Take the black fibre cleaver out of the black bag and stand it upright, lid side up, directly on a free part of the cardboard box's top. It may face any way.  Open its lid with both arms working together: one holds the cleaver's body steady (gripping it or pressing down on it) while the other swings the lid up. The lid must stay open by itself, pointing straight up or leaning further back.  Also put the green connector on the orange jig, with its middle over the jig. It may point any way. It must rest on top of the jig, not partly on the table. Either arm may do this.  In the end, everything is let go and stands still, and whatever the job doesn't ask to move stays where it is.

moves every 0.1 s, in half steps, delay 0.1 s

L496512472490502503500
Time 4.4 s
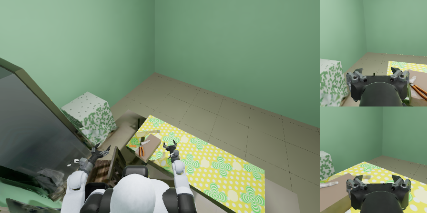C545 R526776403481528594598502519090e553770245 L395737372522526594597500477090e388745214

L489524445483504508500
L484524433481504510500e476416436
L484526433479504508500e472402434
L484530431477504510500
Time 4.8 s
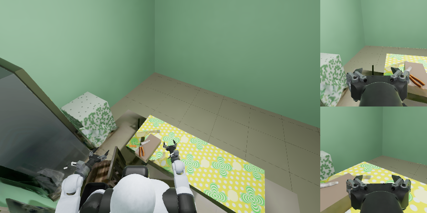C545 R526776403481528594598502519090e553770245 L393742360524539589596501474090e386734206

L486530431479504510500
L486528433481504508500e496406450
L484528433479504508500e492392453
L484530431477506510500
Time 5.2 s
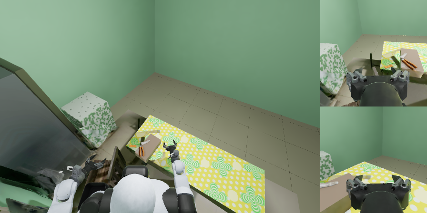C545 R526776403481528594598502519090e553770245 L390748347524553581595502470090e386717196

L486528431479506510500
L482528431479504510500e509402469
L484528433479502508500e506390475
L484530431477504508500
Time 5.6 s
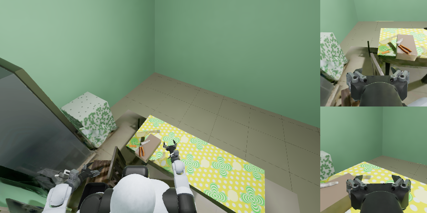C545 R526776403481528594598502519090e553770245 L387754333523566571594503467090e387700190

L486528431479506508500
L484526431479504510500e517418488
L484528431479504510500e517418492
L486528431479504508500
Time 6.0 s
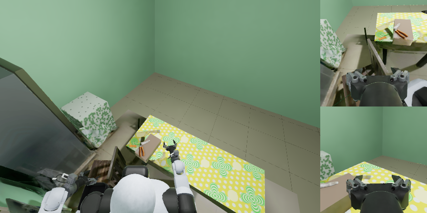C545 R526776403481528594598502519090e553770245 L385759319521577559593503462090e390684187

L486526433479504508500
L484526433479504508500
L486526431479504508500
L486526431479504508500e523488492
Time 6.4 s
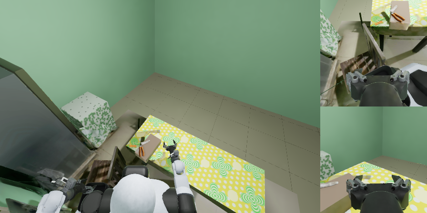C545 R526776403481528594598502519090e553770245 L382765305519587546591502459090e394675187

L486526433479506508500e521500490
L489524439483504508500
L489524439483504508500
L494516458486502503500e512508495
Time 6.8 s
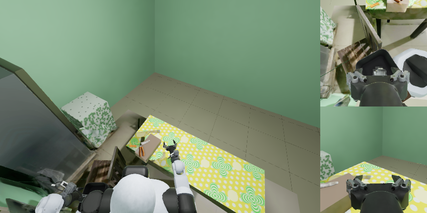C545 R526776403481528594598502519090e553770245 L379770292514593533590502456090e397672185

L497512468488502503500e509524491
L496510474492502503500
L498512472492502503500
L496510472492502503500
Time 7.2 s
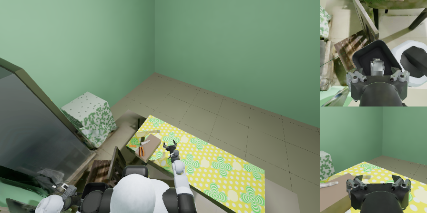C545 R526776403481528594598502519090e553770245 L378773285513596526589501454090e399673185

L496508478494500503500e511522493
L498506482494500501500e511534491
L501504490498500500500
L497506488496502502500
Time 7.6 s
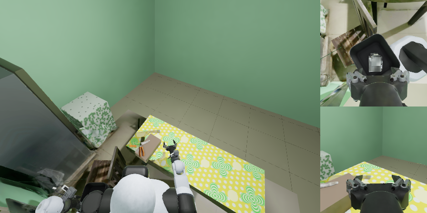C545 R526776403481528594598502519090e553770245 L377774281512597522588500453090e400675184

L497506486
L499506486496502500500e506518495
L499504490e506520495
hold
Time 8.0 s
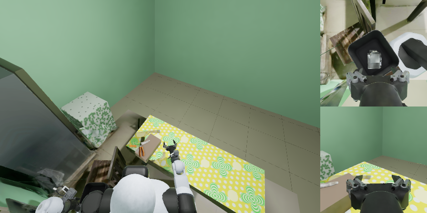C545 R526776403481528594598502519090e553770245 L377775279511597519588499452090e401676183

hold
hold
L501530506500500500493
L501558512502500500493
L507556511502500498494
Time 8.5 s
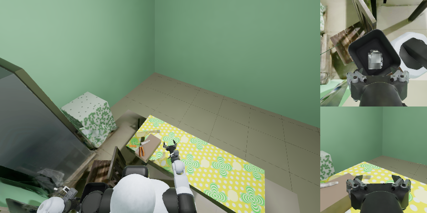C545 R526776403481528594598502519090e553770245 L377781280510597520588500452085e399680184

L509558509502500496492
L507566513502502498493e475544508
L509558511502502498495e479540508
L511558513
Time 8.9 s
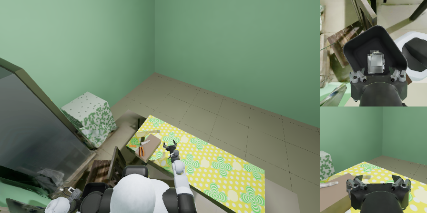C545 R526776403481528594598502519090e553770245 L378793283512597521588500452077e393687186

L509560511
L509556511
L507532505
L504526504
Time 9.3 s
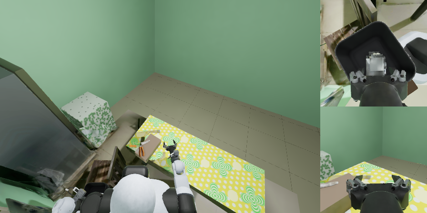C545 R526776403481528594598502519090e553770245 L379803285512597521588499452077e389692188

L503528506e479506512
L505528506e477504512
L504522504
L504518504
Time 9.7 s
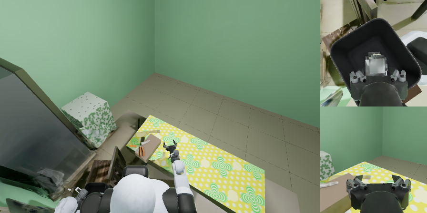C545 R526776403481528594598502519090e553770245 L380808286512597521588500452077e386694190

L502516504
L502514502
L500514504
L500514504
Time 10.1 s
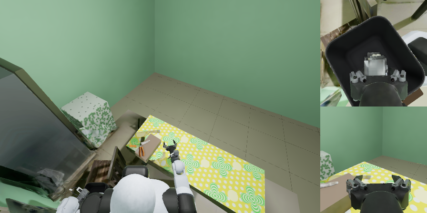C545 R526776403481528594598502519090e553770245 L380811286512597521588499452077e385696191

L500510502e485494507
L500504500500500500460e489490507
L502502498500500500460
L502500498500500500460
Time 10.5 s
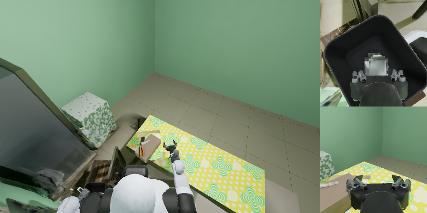C545 R526776403481528594598502519090e553770245 L380812287512597522588500452065e383696191

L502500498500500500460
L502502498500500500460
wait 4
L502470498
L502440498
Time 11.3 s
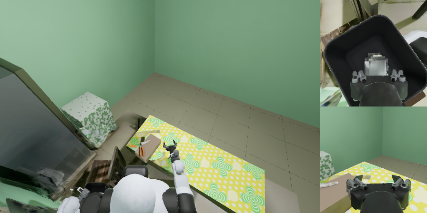C545 R526776403481528594598502519090e554770245 L380811286512597521588499452066e384694191

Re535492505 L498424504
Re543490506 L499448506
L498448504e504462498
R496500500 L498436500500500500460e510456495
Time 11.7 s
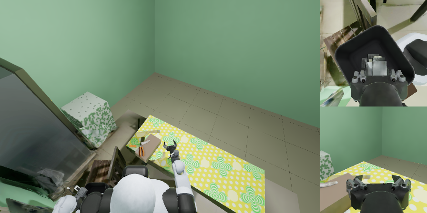C545 R526777403481528594598502519090e559769246 L380798287513597522588499452039e387688189

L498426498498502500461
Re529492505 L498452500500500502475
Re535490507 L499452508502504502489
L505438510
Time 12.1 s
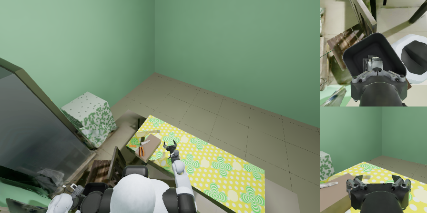C545 R526776403481528594598502519090e561768246 L381787287513597521587499451000e389682188

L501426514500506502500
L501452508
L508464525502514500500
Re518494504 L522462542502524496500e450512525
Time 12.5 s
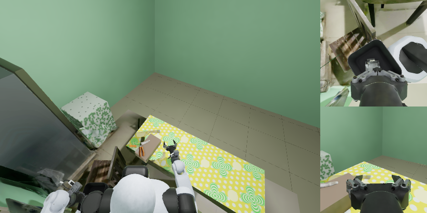C545 R526776403481528594598502519090e563768247 L382776290515597521585498447000e388679189

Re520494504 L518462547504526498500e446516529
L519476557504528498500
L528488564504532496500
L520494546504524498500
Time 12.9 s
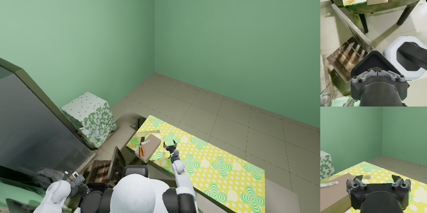C545 R526776403481528594598502519090e565767247 L388771301522596519571497430000e376682197

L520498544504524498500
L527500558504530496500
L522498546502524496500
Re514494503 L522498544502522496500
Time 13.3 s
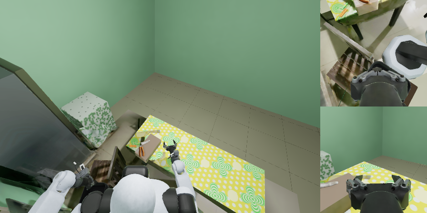C545 R526776403481528594598502519090e566767247 L392771310527595516558497419000e362684209

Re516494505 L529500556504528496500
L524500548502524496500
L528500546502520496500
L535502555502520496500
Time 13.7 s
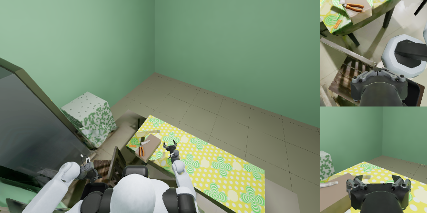C545 R526776403481528594598502519090e567766248 L398770320532594513543497410000e353685224

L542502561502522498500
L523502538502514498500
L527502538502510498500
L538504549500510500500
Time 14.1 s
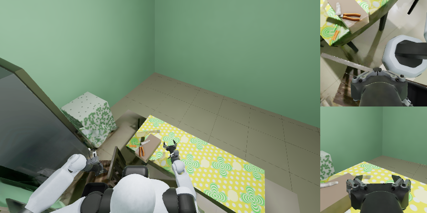C545 R526776403481528594598502519090e568766248 L404771330535593510533498406000e346687239

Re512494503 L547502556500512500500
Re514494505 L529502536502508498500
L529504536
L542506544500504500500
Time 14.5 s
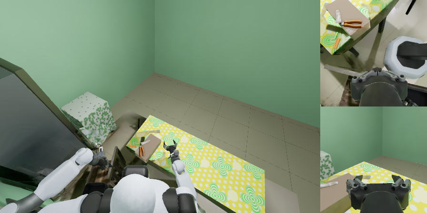C545 R526776403481528594598502519090e569765248 L412772339536593509528498404000e342687254

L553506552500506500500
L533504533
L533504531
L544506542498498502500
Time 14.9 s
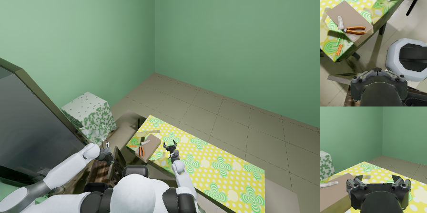C545 R526776403481528594598502519090e569765248 L420773347536593508526498404000e342686269

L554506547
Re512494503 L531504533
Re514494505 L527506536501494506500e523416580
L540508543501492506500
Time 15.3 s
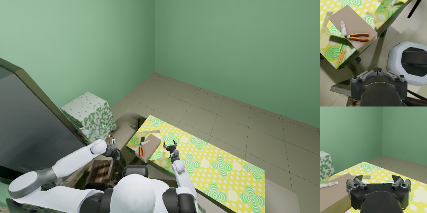C545 R526776403481528594598502519090e570765248 L430773355536593509529498404000e345678285

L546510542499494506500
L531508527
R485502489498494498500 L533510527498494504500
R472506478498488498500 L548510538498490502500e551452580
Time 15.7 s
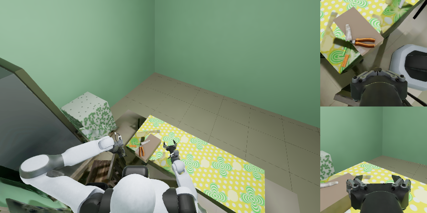C545 R525777402480528594598502521090e572764248 L438775363533594510534498406000e352667301

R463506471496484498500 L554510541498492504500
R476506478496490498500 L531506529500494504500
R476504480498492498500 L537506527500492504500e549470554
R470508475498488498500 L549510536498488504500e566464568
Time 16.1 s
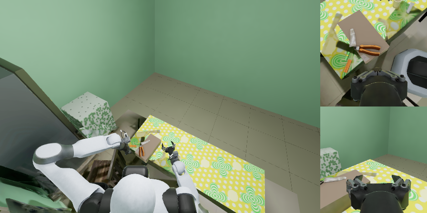C545 R520778398473530591596501528090e575762248 L447777369531595511540498408000e361661314

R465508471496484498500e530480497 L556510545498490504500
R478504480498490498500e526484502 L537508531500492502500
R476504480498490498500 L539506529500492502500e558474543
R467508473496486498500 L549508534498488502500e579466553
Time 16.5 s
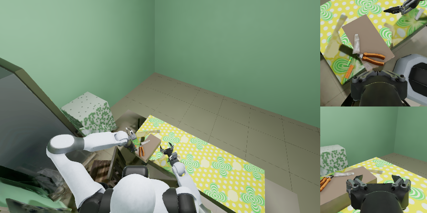C545 R515779393465532588593501537090e579759247 L457778376528595512547497412000e373657325

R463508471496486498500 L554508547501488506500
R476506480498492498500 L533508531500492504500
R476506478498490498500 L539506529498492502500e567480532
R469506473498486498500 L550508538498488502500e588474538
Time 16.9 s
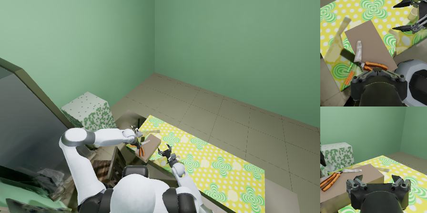C545 R509780389459534584590500544090e582758247 L466780383525596513554497416000e387653334

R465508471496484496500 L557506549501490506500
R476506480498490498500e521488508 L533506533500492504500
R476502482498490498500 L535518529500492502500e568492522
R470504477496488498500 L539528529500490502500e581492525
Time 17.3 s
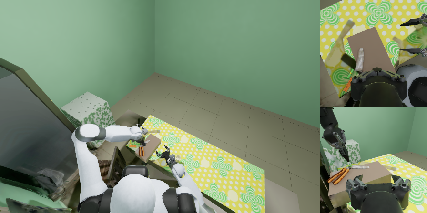C545 R504782384452537580586500552090e586755248 L475782390522597514560498420000e401651340

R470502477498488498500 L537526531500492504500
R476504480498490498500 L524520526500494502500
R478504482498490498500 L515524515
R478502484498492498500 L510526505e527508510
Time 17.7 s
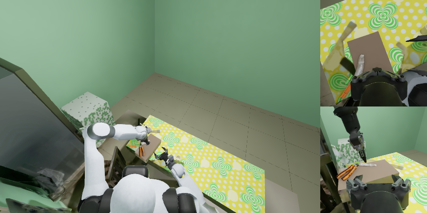C545 R499783380447539575582500558090e588754250 L480786395520597516563500422000e412652344

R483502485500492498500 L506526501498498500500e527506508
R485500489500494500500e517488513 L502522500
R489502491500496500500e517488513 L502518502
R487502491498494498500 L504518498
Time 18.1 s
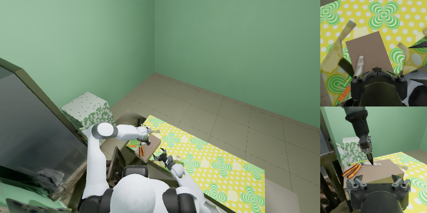C545 R496783378444540573579500561090e590753251 L481790396519597515564499423000e415654345

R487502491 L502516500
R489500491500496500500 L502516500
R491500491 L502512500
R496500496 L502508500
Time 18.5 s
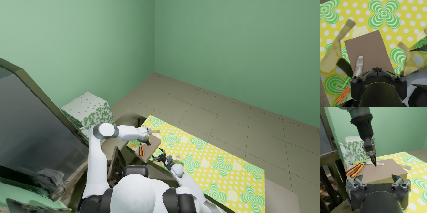C545 R494783377442540571578500563090e591752252 L482793396519597515564499423000e415656346

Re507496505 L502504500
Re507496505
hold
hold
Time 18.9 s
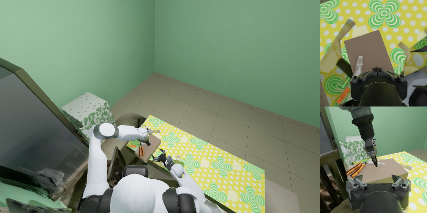C545 R494784376442541571577500563090e592751253 L482793396519597515564499423000e415655346

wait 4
L487460491502498500514
L474418482502498500506
L460428475502500498510
L453462464502502496506
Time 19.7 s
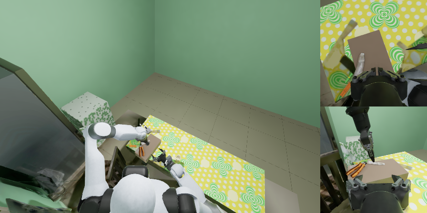C545 R494784376442541571577500563090e592751253 L477782394520597517564500423006e410648341

L442484453502500498506
L442484453502500498511e460458461
L442488453502500496510e468456459
L436490456502500498507
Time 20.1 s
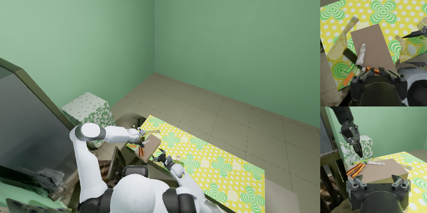C545 R494784376442541571577500563090e592751253 L466779385523596518564500423020e400642334

L457494472
L463494471500500498510
L453490464502500498510e469474463
L438490455502500498507e462472453
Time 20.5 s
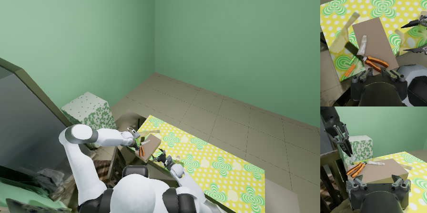C545 R494784376442541571577500563090e592751253 L456778378524595519564500423029e393637328

L463492471
L463494471500498498510
L453490464502500496510
L438492455502498496507
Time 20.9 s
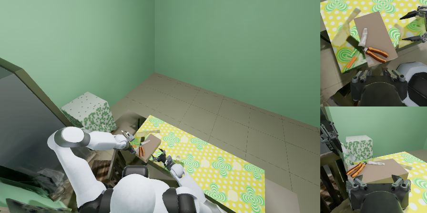C545 R494784376442541571577500563090e592751253 L447777372525595521564500423039e386634320

L463494471
L467494471500500498511
L455490464502500498511
L442492453500498498507
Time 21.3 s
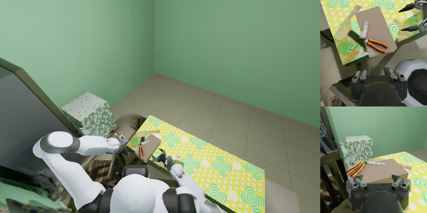C545 R494784376442541571577500563090e592751253 L437775365526594522564500423049e378633311

L467494471
L467494471502498498510
L454492462502498498510
L447494448500496498507
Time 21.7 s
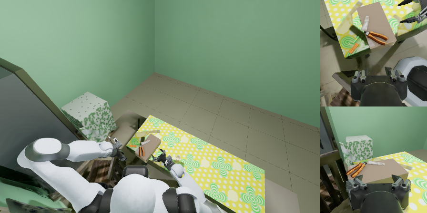C545 R494784376442541571577500563090e592751253 L429774358527594522564500423058e371632301

L469494471
L469496467500496498511e473504450
L456494458500496498511e472502432
L449496448500494498507
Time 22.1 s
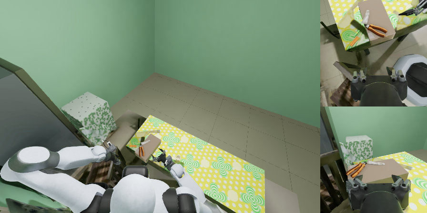C545 R494784376442541571577500563090e592751253 L420774350527593523566499425069e366631289

L471496470
L471498466500496500510
L460496455500496500510
L451498444498494498507
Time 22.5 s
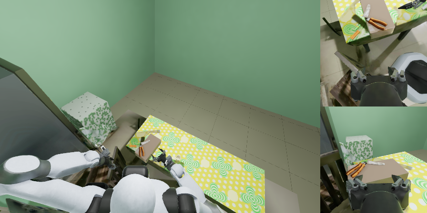C545 R494784376442541571577500563090e592751253 L412773342527593525568500427078e365629279

L471498464
L469498465498496500500
L462498453498496502500
L453500442498492502500
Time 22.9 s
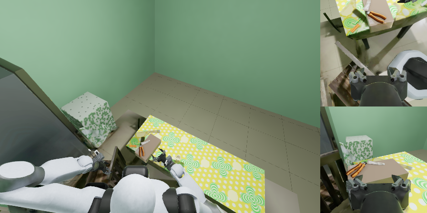C545 R494784376442541571577500563090e592751253 L405773334526593524570499428079e368625272

L475500462e509488469
L473500462498494500500e509490471
L466500451498494500500
L456502440498490502500
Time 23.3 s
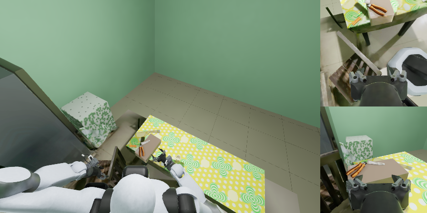C545 R494784376442541571577500563090e592751253 L398773325525594525573499431079e372621266

L475500462498494500500
L476502460498494500506
L467502449498492502506
L460502437496488502500
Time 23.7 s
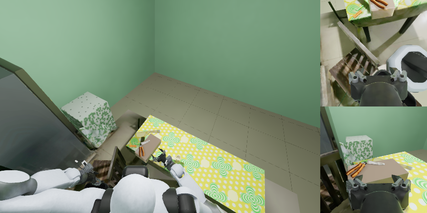C545 R494784376442541571577500563090e592751253 L391773315523594525576499435084e376617263

L477502462498494502500
L476504460496494502500
L471504448496492502500
L464504437496488502500
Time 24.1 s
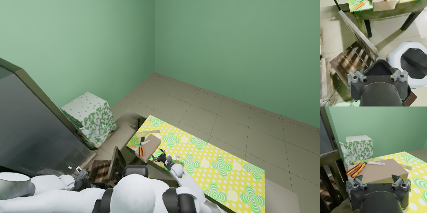C545 R494784376442541571577500563090e592751253 L386774305520595524579499439085e379615262

L476502460498492500500
L476502460498492502500
L469504447496490504500
L468506439496488502500
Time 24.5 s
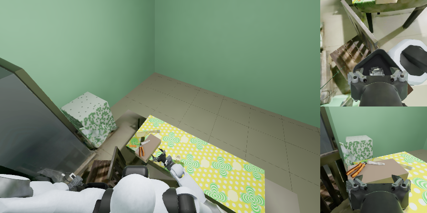C545 R494784376442541571577500563090e592751253 L380774295517596523583499444085e381614261

L478504460498492502500
L479502468498494502500
L483502469498494502500
L481504470498494502500
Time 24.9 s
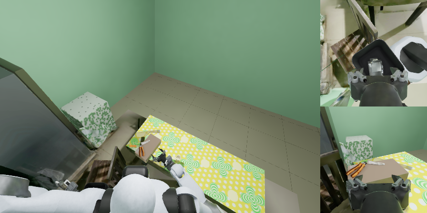C545 R494784376442541571577500563090e592751253 L376775287514596522586499448085e382613261

L488502477
L488502481498496500500
L491502485
L493502487
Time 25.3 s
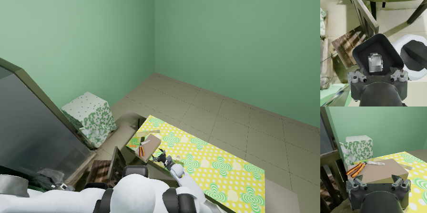C545 R494784376442541571577500563090e592751253 L373775283513597522587499450085e382613261

L495502486498498500500
L495502486
L493502487500496502500
L495502490
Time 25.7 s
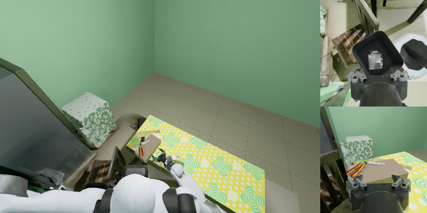C545 R494784376442541571577500563090e592751253 L372776281512597522588500452085e382613261

hold
hold
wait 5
L509524513494500503500
L516550525490498505500
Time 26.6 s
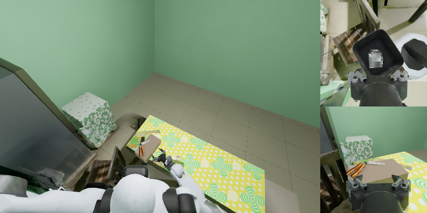C545 R494784376442541571577500563090e592751253 L371778281510597520588501453085e380615261

L522540524494500501500
L522542522494500501500
L516554527490498505500
L522540522494500501500
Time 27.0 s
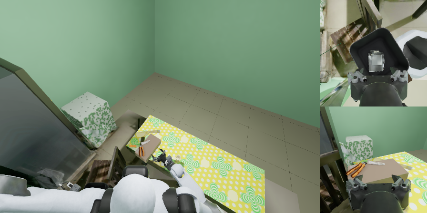C545 R494784376442541571577500563090e592751253 L375788286507599514589500455085e370623263

L516544517496500500500
L507560511494498503500
L509542511
L501538506
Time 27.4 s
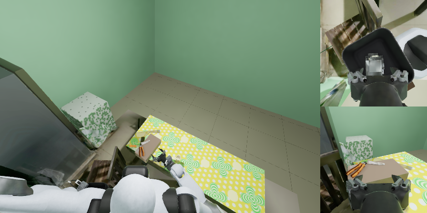C545 R494784376442541571577500563090e592751253 L378797289507599512589499455085e359634265

L496544500
L500544498
L498524500
L496520500
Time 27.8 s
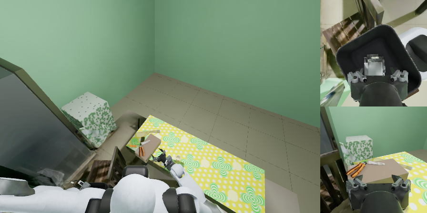C545 R494784376442541571577500563090e592751253 L378805289507599512589499455085e354643266

L496522500
L498524498
L496518500
L496516500
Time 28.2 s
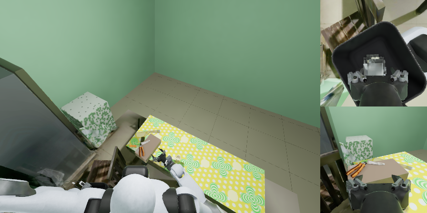C545 R494784376442541571577500563090e592751253 L378809289507599512589499455085e351647266

L496516500
L498516498
L498514498
L498508498
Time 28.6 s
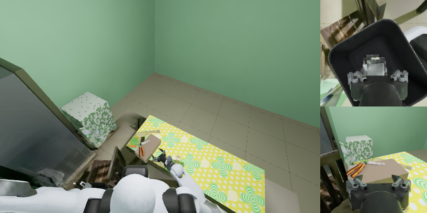C545 R494784376442541571577500563090e592751253 L378812289507599512589499455085e350650267

L496504500500500502460
L496502500500500502460
L500500498500500500460
L502500496500500498460
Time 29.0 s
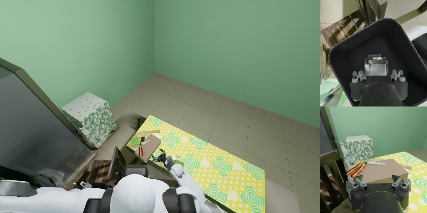C545 R494784376442541571577500563090e592751253 L378812289506599512589500455066e349651267

L502500496500500498460
L498502496498500500460
L498502496
hold
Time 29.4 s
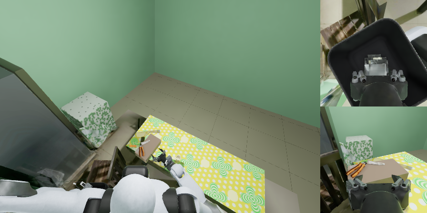C545 R494784376442541571577500563090e592751253 L378812289507599513589500455066e349650267

hold
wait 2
L498462498
L498422498
L500402504
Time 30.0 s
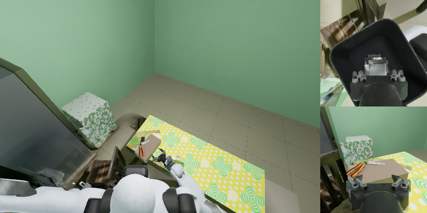C545 R494784376442541571577500563090e592751253 L377805288506599511589499455066e354643266

L507402505
L505402506
L503402506
L503404506
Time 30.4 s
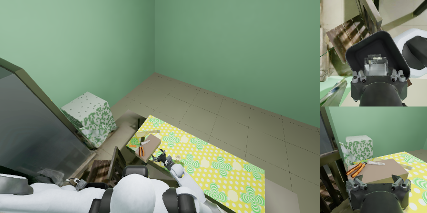C545 R494784376442541571577500563090e592751253 L378785288507599511589499455066e372622264

L501404506
L501442506
L499482506e526486502
L505498506e503498508
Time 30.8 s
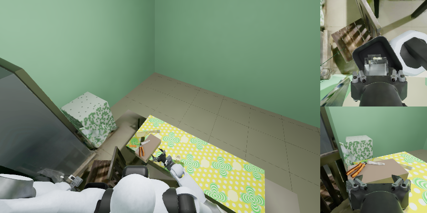C545 R494784376442541571577500563090e592751253 L378773289507599512589499455066e387610260

hold
hold
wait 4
L512498527500502500490
L527498554500504500490
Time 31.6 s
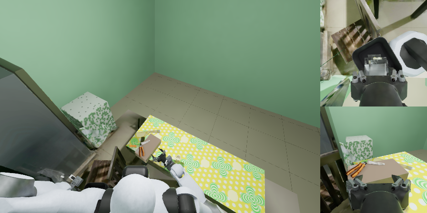C545 R494784376442541571577500563090e592751253 L378773291506599511590500456066e387611261

L536498567502508500490
L526498544502506500490
L526498544500506500490
L531500553500506500490
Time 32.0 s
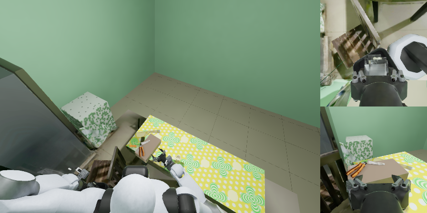C545 R494784376442541571577500563090e592751253 L384772301506599511588500453066e384612263

L540498567502508498490
L524498544
L524498546502506500490
L531500553500506500490
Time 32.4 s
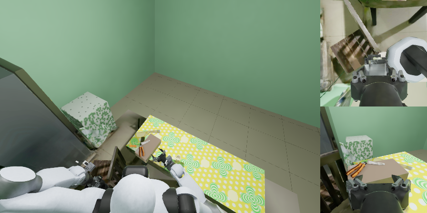C545 R494784376442541571577500563090e592751253 L390772311507599511587500450066e380615267

L542500565500508500490
L526498544
L528498544502506500490
L535502553
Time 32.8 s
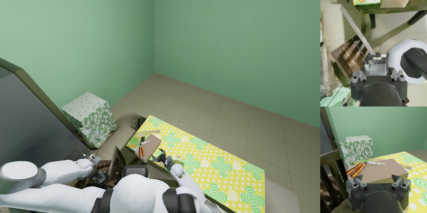C545 R494784376442541571577500563090e592751253 L396772321507599511585500447066e377618273

L544500564502506500490
L530500544502506500490e515498551
L530500542500506498490e525492556
L536502547498506500490
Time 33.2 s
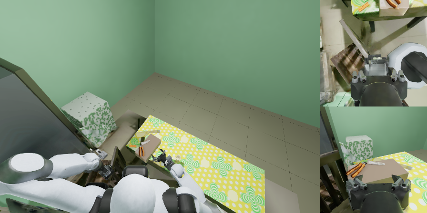C545 R494784376442541571577500563090e592751253 L404772330508599510583499445066e376620282

L546502562502508500490
L530502542
L530502540e539492551
L540502547500504500490e552492564
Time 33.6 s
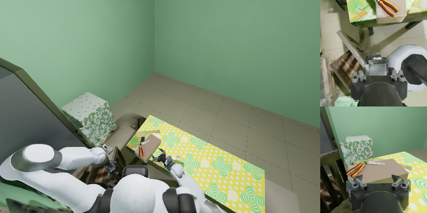C545 R494784376442541571577500563090e592751253 L411773339509599511582499443066e380620293

L547502558500508502490
L534502539
L534502539502506500490
L544504544500506500490
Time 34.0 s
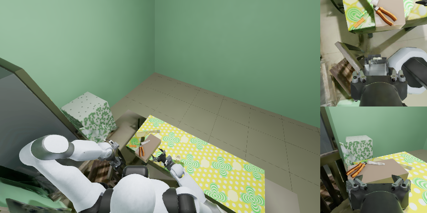C545 R494784376442541571577500563090e592751253 L419774348508599510580499439066e388620304

L553504556500506500490e555502555
L534502539e550496538
L533504537502506500490
L546506542
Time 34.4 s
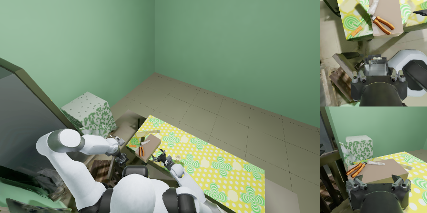C545 R494784376442541571577500563090e592751253 L427775356509599510577500437066e396621312

L559504551502506500490
L537502537
L537504535500504500490
L546506540500506500490
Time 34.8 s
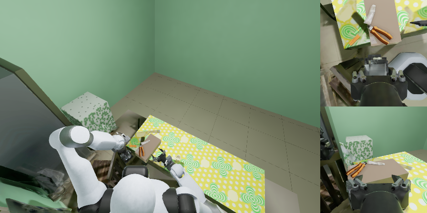C545 R494784376442541571577500563090e592751253 L436776363508599509576500434066e403623319

L561506551502508498490
L539502533
L539502533500504500490
L550506540
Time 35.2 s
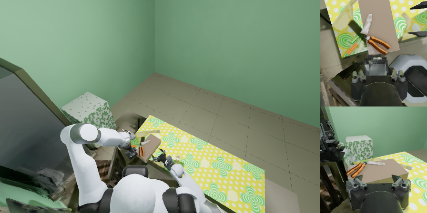C545 R494784376442541571577500563090e592751253 L446777370509599509573499432066e408627325

L565506548502506500490e519530536
L541504532e500524522
L543504534502504498490
L550504542502504498490
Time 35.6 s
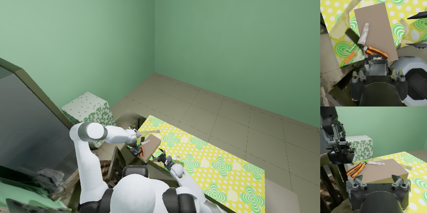C545 R494784376442541571577500563090e592751253 L455779377509599509571500429066e413631331

L563504549502506498490
L539502533
L541502534500504500490e508528521
L550504540e512536527
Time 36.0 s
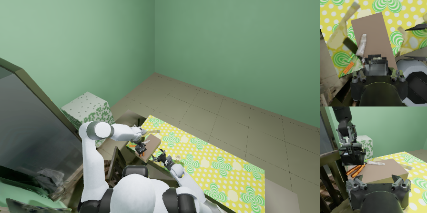C545 R494784376442541571577500563090e592751253 L465780383509599508568500427066e419636336

L565504550502504498490
L543502536
L537512533502504498490
L537522533502504500490
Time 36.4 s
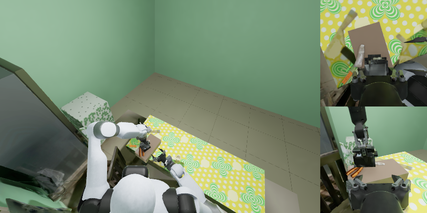C545 R494784376442541571577500563090e592751253 L475782391510599508566499425066e424642340

L541524532
L531516527502504500490e508536519
L516516519e493534517
L507520511
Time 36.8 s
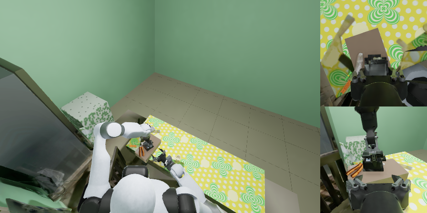C545 R494784376442541571577500563090e592751253 L481787395510599509564500423066e427648344

L505520508
L503514510
L501512510
L499512508
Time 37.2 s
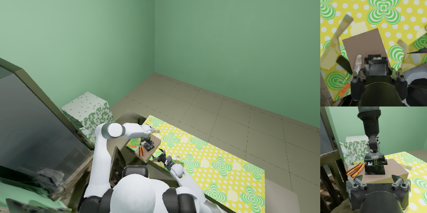C545 R494784376442541571577500563090e592751253 L482791395511599508564500423066e427652346

L499512508e491518507
L499512508e489520507
L503506506
L501500506
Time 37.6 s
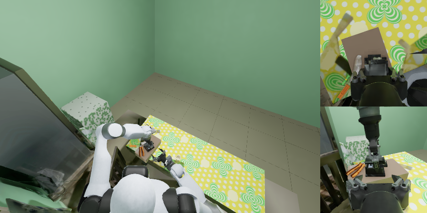C545 R494784376442541571577500563090e592751253 L482794396510599508564500423066e426655347

L501498506
L501498506
L501498506
L498498504
L498498504
L498498504
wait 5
R489510513 L500500502500500500516
R476518528 L500500502500500500516
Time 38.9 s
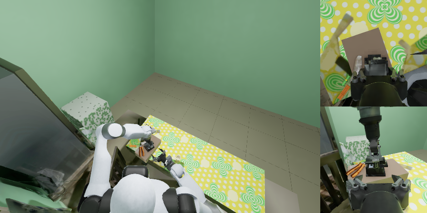C545 R493784377442540571577500563090e590753254 L482794396510599509564500423066e426655347

R471524535 L500500500500500500514
R471524535 L500502496
R482516522 L500502496
R483516518e495508529 L502488498503500494500
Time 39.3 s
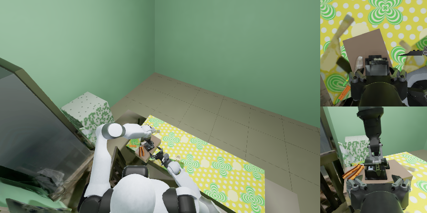C545 R488787383442540571577500563090e586757260 L482793397510599509564500423080e425655347

R482518522e493508531 L504478502509500487500
R482516522 L500476502509500487500
R491510513 L501488494503500494500
R493508511 L502490496504500496500
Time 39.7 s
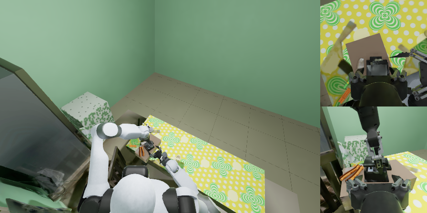C545 R485790387442540571577500563090e584759264 L483789398518597515564500423080e420653345

R491508511 L504488498505502493500e474498496
R489508511 L500488498503500494500e470500497
R491510511 L504490496503500494500
R491510511e500500520 L504490498504500496500
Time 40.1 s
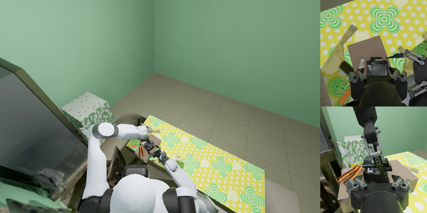C545 R483791389442540571577500563090e583760267 L484787398523596518564500423080e415652344

R491510509e502498520 L502488498504500496500
R493506507 L502490498
R496504504500500500460 L500496496500502498460
R498502502500500500460 L500500498500502500460
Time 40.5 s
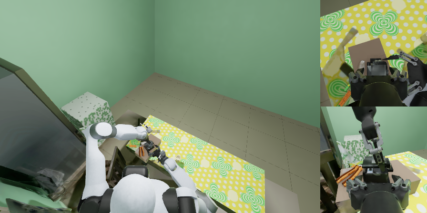C545 R482792391442540571577500563080e582760269 L484785398525595520564500423070e413651344

R500502500500500500460 L500502498500500500460
R500502502500500500460 L500502496500500500460
R500502502500500500460 L500502496500500500460
R500502502500500500460 L500502496500500500460
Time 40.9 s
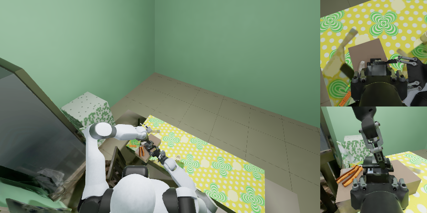C545 R481792391442540570577500564064e582761269 L484785399525595520563500423057e413651344

L500502496
L500502496
L500502496
L500502496
L500502496
L500500496
L500500496
L502502496
L502502496
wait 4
L497488494507500489506
L493474491514500481500
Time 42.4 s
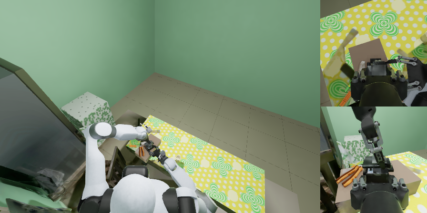C545 R481792391442540570577500564064e582761269 L484784399528593523564500423057e410650342

L489466485516500476500
L486468483518500476500
L482474481518500476500e415510469
L480476480516500478500e417518467
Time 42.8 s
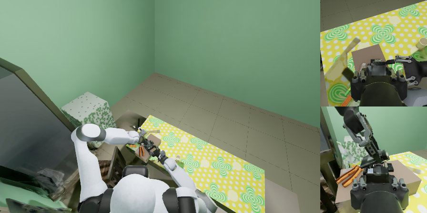C545 R481792391441540570577500564064e582761269 L481778397543583535563500423058e395650337

L478482478516500478500
L478486476518500476500
L474492474516500476500
L471496472516500478500
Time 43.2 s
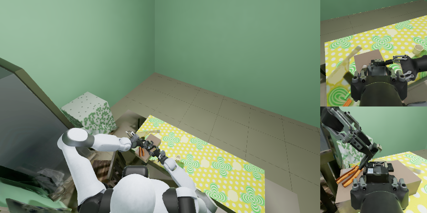C545 R481792391442540570577500564064e582761269 L477774393556569545563500422058e380655330

L472502474516500478500
L472508474516500476500
L482510481507498487500
L482514483505498490500
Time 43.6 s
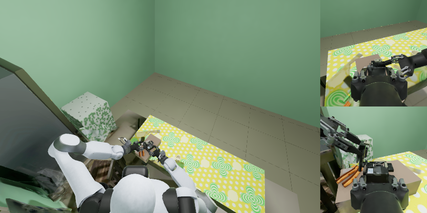C545 R481792391442540570577500564064e582761269 L472773389565555553563499423058e370662325

L485512485511500487500
L482516481509500487500
L487514487503500494500
L489516489504500496500
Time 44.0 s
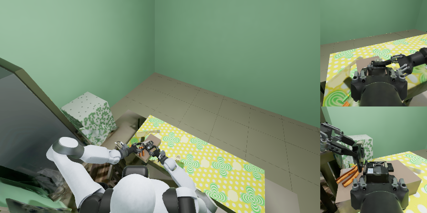C545 R481792391442540570577500564064e582761269 L470774387569546556564499423058e366668324

L489514489505500493500
L489518487505500491500
L487520487505500491500e474544482
L487520487503502494500e470546477
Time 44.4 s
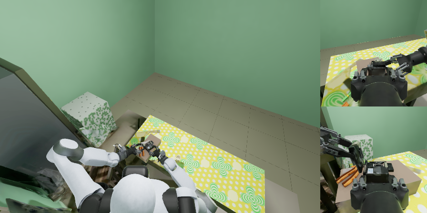C545 R481792391442540570577500564064e582761269 L468775386572538559563500423058e364672322

L491516491
L498508496
L498506496
L498506496
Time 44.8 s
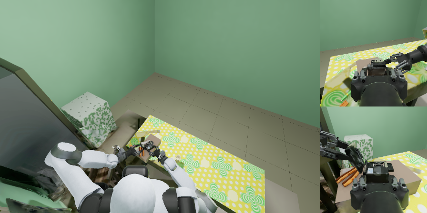C545 R481792391442540570577500564064e582761269 L467776385572537558563499423058e361676320

L500506496
L500506496
L498506496
L498506496
L500506496
L500508496
L498506496
L498506496
L498506496
R500498500500500500504 L500506496500500502532
L500506496500500502532
L498502500500500500524
L496500504502500500507
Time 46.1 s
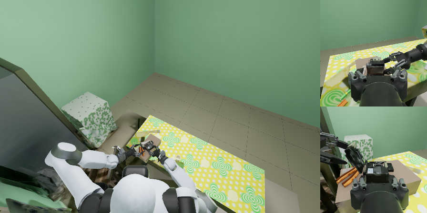C545 R481792391442540570577500564064e582761269 L468777384573537558563498422089e361677320

L497500506
L497500506
L497500506
L497498506
L497498506
L477486488
L455476472
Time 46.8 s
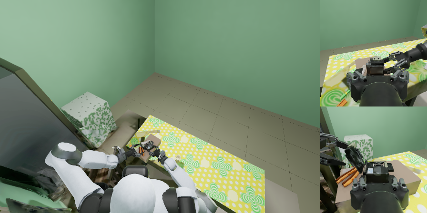C545 R481792391442540570577500564064e582761269 L466776383573537558562499422089e359676317

R500500500500500500526 L440476483497504506495
R500500500500500500526 L438480502495510514495e459472423
R498500498500500500519 L439484540498514520488e480468456
R498500496500500500505 L445494561496516524491
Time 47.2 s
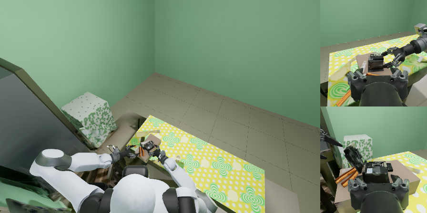C545 R482792391442541571577500563088e583760270 L455775380574546549556500417082e355670308

R496500496e509494509 L450498575497518528488
R496500498e511492511 L450500573495520529490
R508486479 L450500573494520527488
R523474462 L450500575496520526488
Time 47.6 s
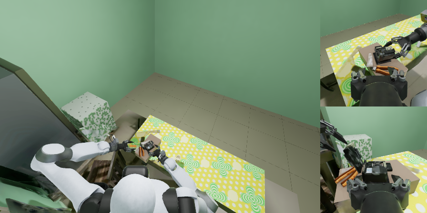C545 R483792390442541571578500563089e585758269 L447776391570563534541503409067e360662314

R530466453 L456510570495520529488
R530464455 L462514570495520529488
R530466455 L473526563494520527488e558504561
R530466455 L477536558494520527488e560514563
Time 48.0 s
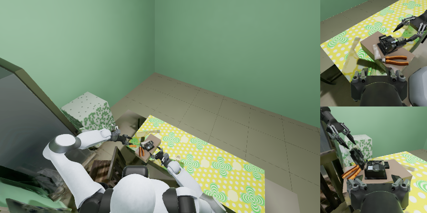C545 R490786381443541571578500563089e593751262 L440780402560578519525504403051e372659325

R528466455 L490546549494518527488
R525468460 L498546544496516524492
R515478471 L501534530497514516500
R505490486 L500530524499510512494
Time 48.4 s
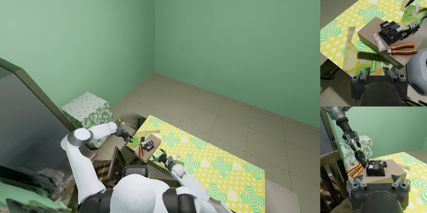C545 R496780373442541571578500563089e599744256 L440789408548587507512502401039e384662336

R500496496 L504528520499506510494
L507526513499506508500
R496498498 L505518514499506506500
R496498498e507494507 L503514514499504506500
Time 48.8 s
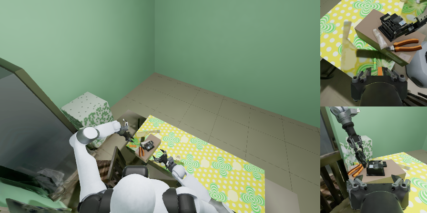C545 R496780373442541571578500563089e600742255 L441795409543590503507500400034e390665341

R496498498e507494507 L503512514501504506500
R496498496 L503512512
R496498496 L501512510500504504500
R496498498 L501512510500504504500
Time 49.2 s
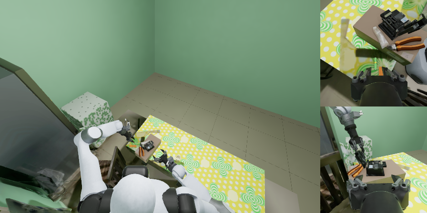C545 R497780373443541571578500563089e601742256 L442798410540592501505499400034e394668343

R496500498 L503506510
R496500498 L501502506
R496500498 L499498506
R496500498 L499498506
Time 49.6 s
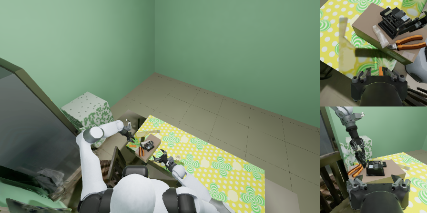C545 R496780373442541571578500563089e601742256 L442799411539592501504499400034e395669344

R496500498 L499498506
R496500498 L499498506
L501498506
L500498504
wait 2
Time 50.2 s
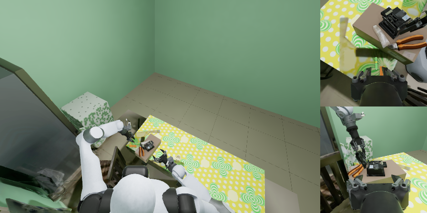C545 R496780373442541571578500563089e601742256 L442799411539592501504499400034e396670345

hold
L512528501500500502494
L520550500500498502494
L522556494498500500489
L512540497498498498492
L510530501500498500494
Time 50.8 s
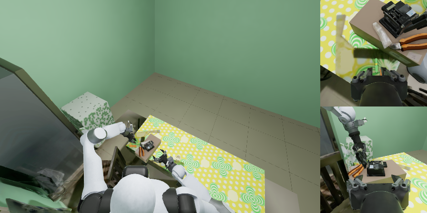C545 R496780373442541571577500563089e601742256 L445808411539592501505499400023e399675347

L512528501
L512524499
L506520499
L506516499e496520500
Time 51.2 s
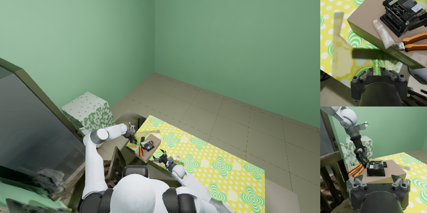C545 R496780373442541571577500563089e601742256 L447813412538592502505500400021e400679348

L506514499e494520501
L506514499
L504516500
L502514500
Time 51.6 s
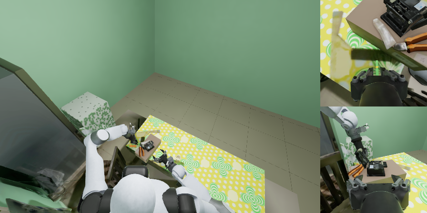C545 R496780373442541571577500563089e601742256 L449815412538592502505500400021e400681348

L502506500500500500494
L500502500500500500494
L500502498500500500489
L500502498498500500491
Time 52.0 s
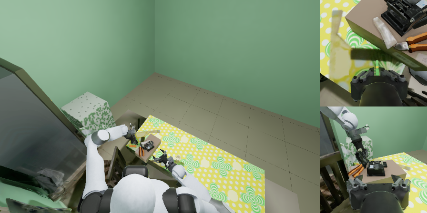C545 R496780373442541571577500563089e601742256 L449816412538592502505500400013e400682348

L500502498498500500492
L500500500500500500495
L500500498500500500495
L500500498500500500495
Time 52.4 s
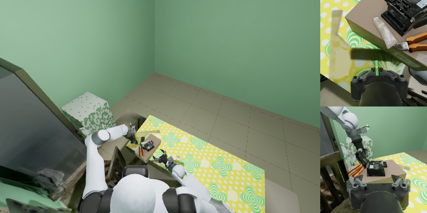C545 R496780373442541571577500563089e601742256 L449816412538592502505500400008e401682348

L500502498500500500504
hold
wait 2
L496476496
L493450495
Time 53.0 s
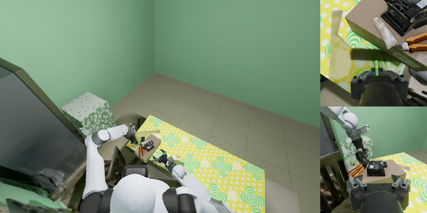C545 R496780373442541571577500563089e601742256 L449815411539592501504500400008e399681348

L471452489
L454472478
L458490478
L470500483498502500500
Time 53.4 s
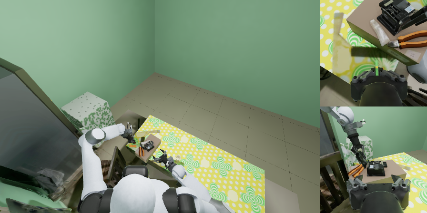C545 R496780373442541571577500563089e601742256 L442808408538592502505500400008e395675345

L477508486
L473514486
L479514488
L487514493
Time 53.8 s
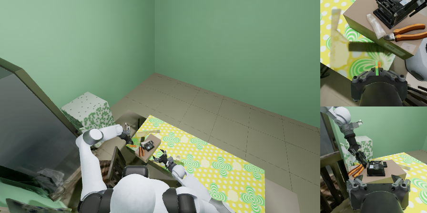C545 R496780373442541571577500563089e601742256 L438810406538592501503499400008e392675344

L494516497
L496516498
L496516498
L498516500e494516499
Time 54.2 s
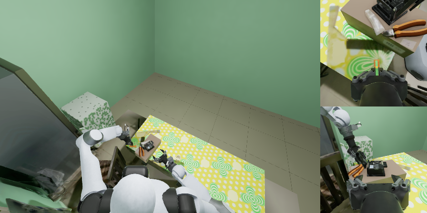C545 R496780373442541571577500563089e601742256 L437813406539592501504499400008e392677344

L498514500e494514499
L500506500
hold
hold
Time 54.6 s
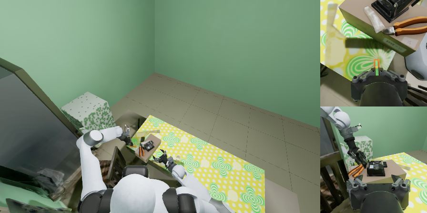C545 R496780373442541571577500563089e601742256 L437814405538592501503499400008e391679344

hold
L498500500500500500520
L498500500500500500520
L500500500500500500515
hold
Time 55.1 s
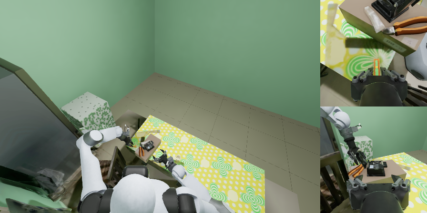C545 R496780373442541571577500563089e601742256 L437814405538592501503499400027e391678344

hold
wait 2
L486468499
L474438500
L466422505
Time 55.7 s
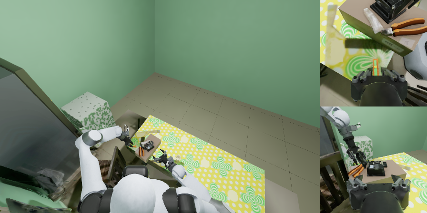C545 R496780373442541571577500563089e601742256 L435809405539592500503499400027e389675342

L468422501
L468424499
L468424501
L482454502
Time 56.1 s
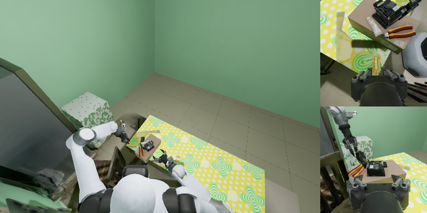C545 R496780373442541571577500563089e601742256 L429793405539592500503499400027e384666338

L494486503e487496491
L498502496e492506497
hold
hold
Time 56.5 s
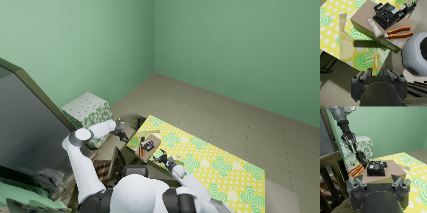C545 R496780373442541571577500563089e601742256 L428791406538592501503500400027e382664336

hold
hold
hold
hold
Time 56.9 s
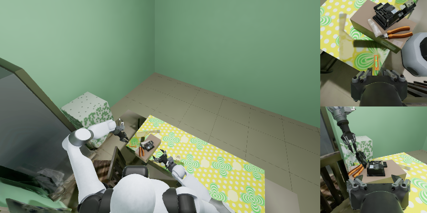C545 R496780373442541571577500563089e601742256 L428791405538592501503499400027e382664336

hold
hold
hold
hold
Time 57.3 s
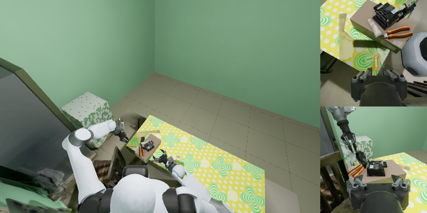C545 R496780373442541571577500563089e601742256 L428791405538592501503499400027e382664336

hold
hold
hold
hold
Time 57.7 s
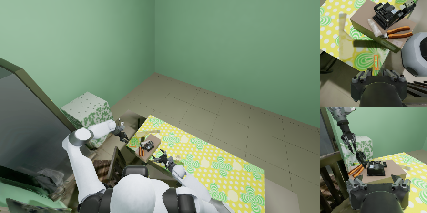C545 R496780373442541571577500563089e601742256 L428791405538592501503499400027e382664336

done
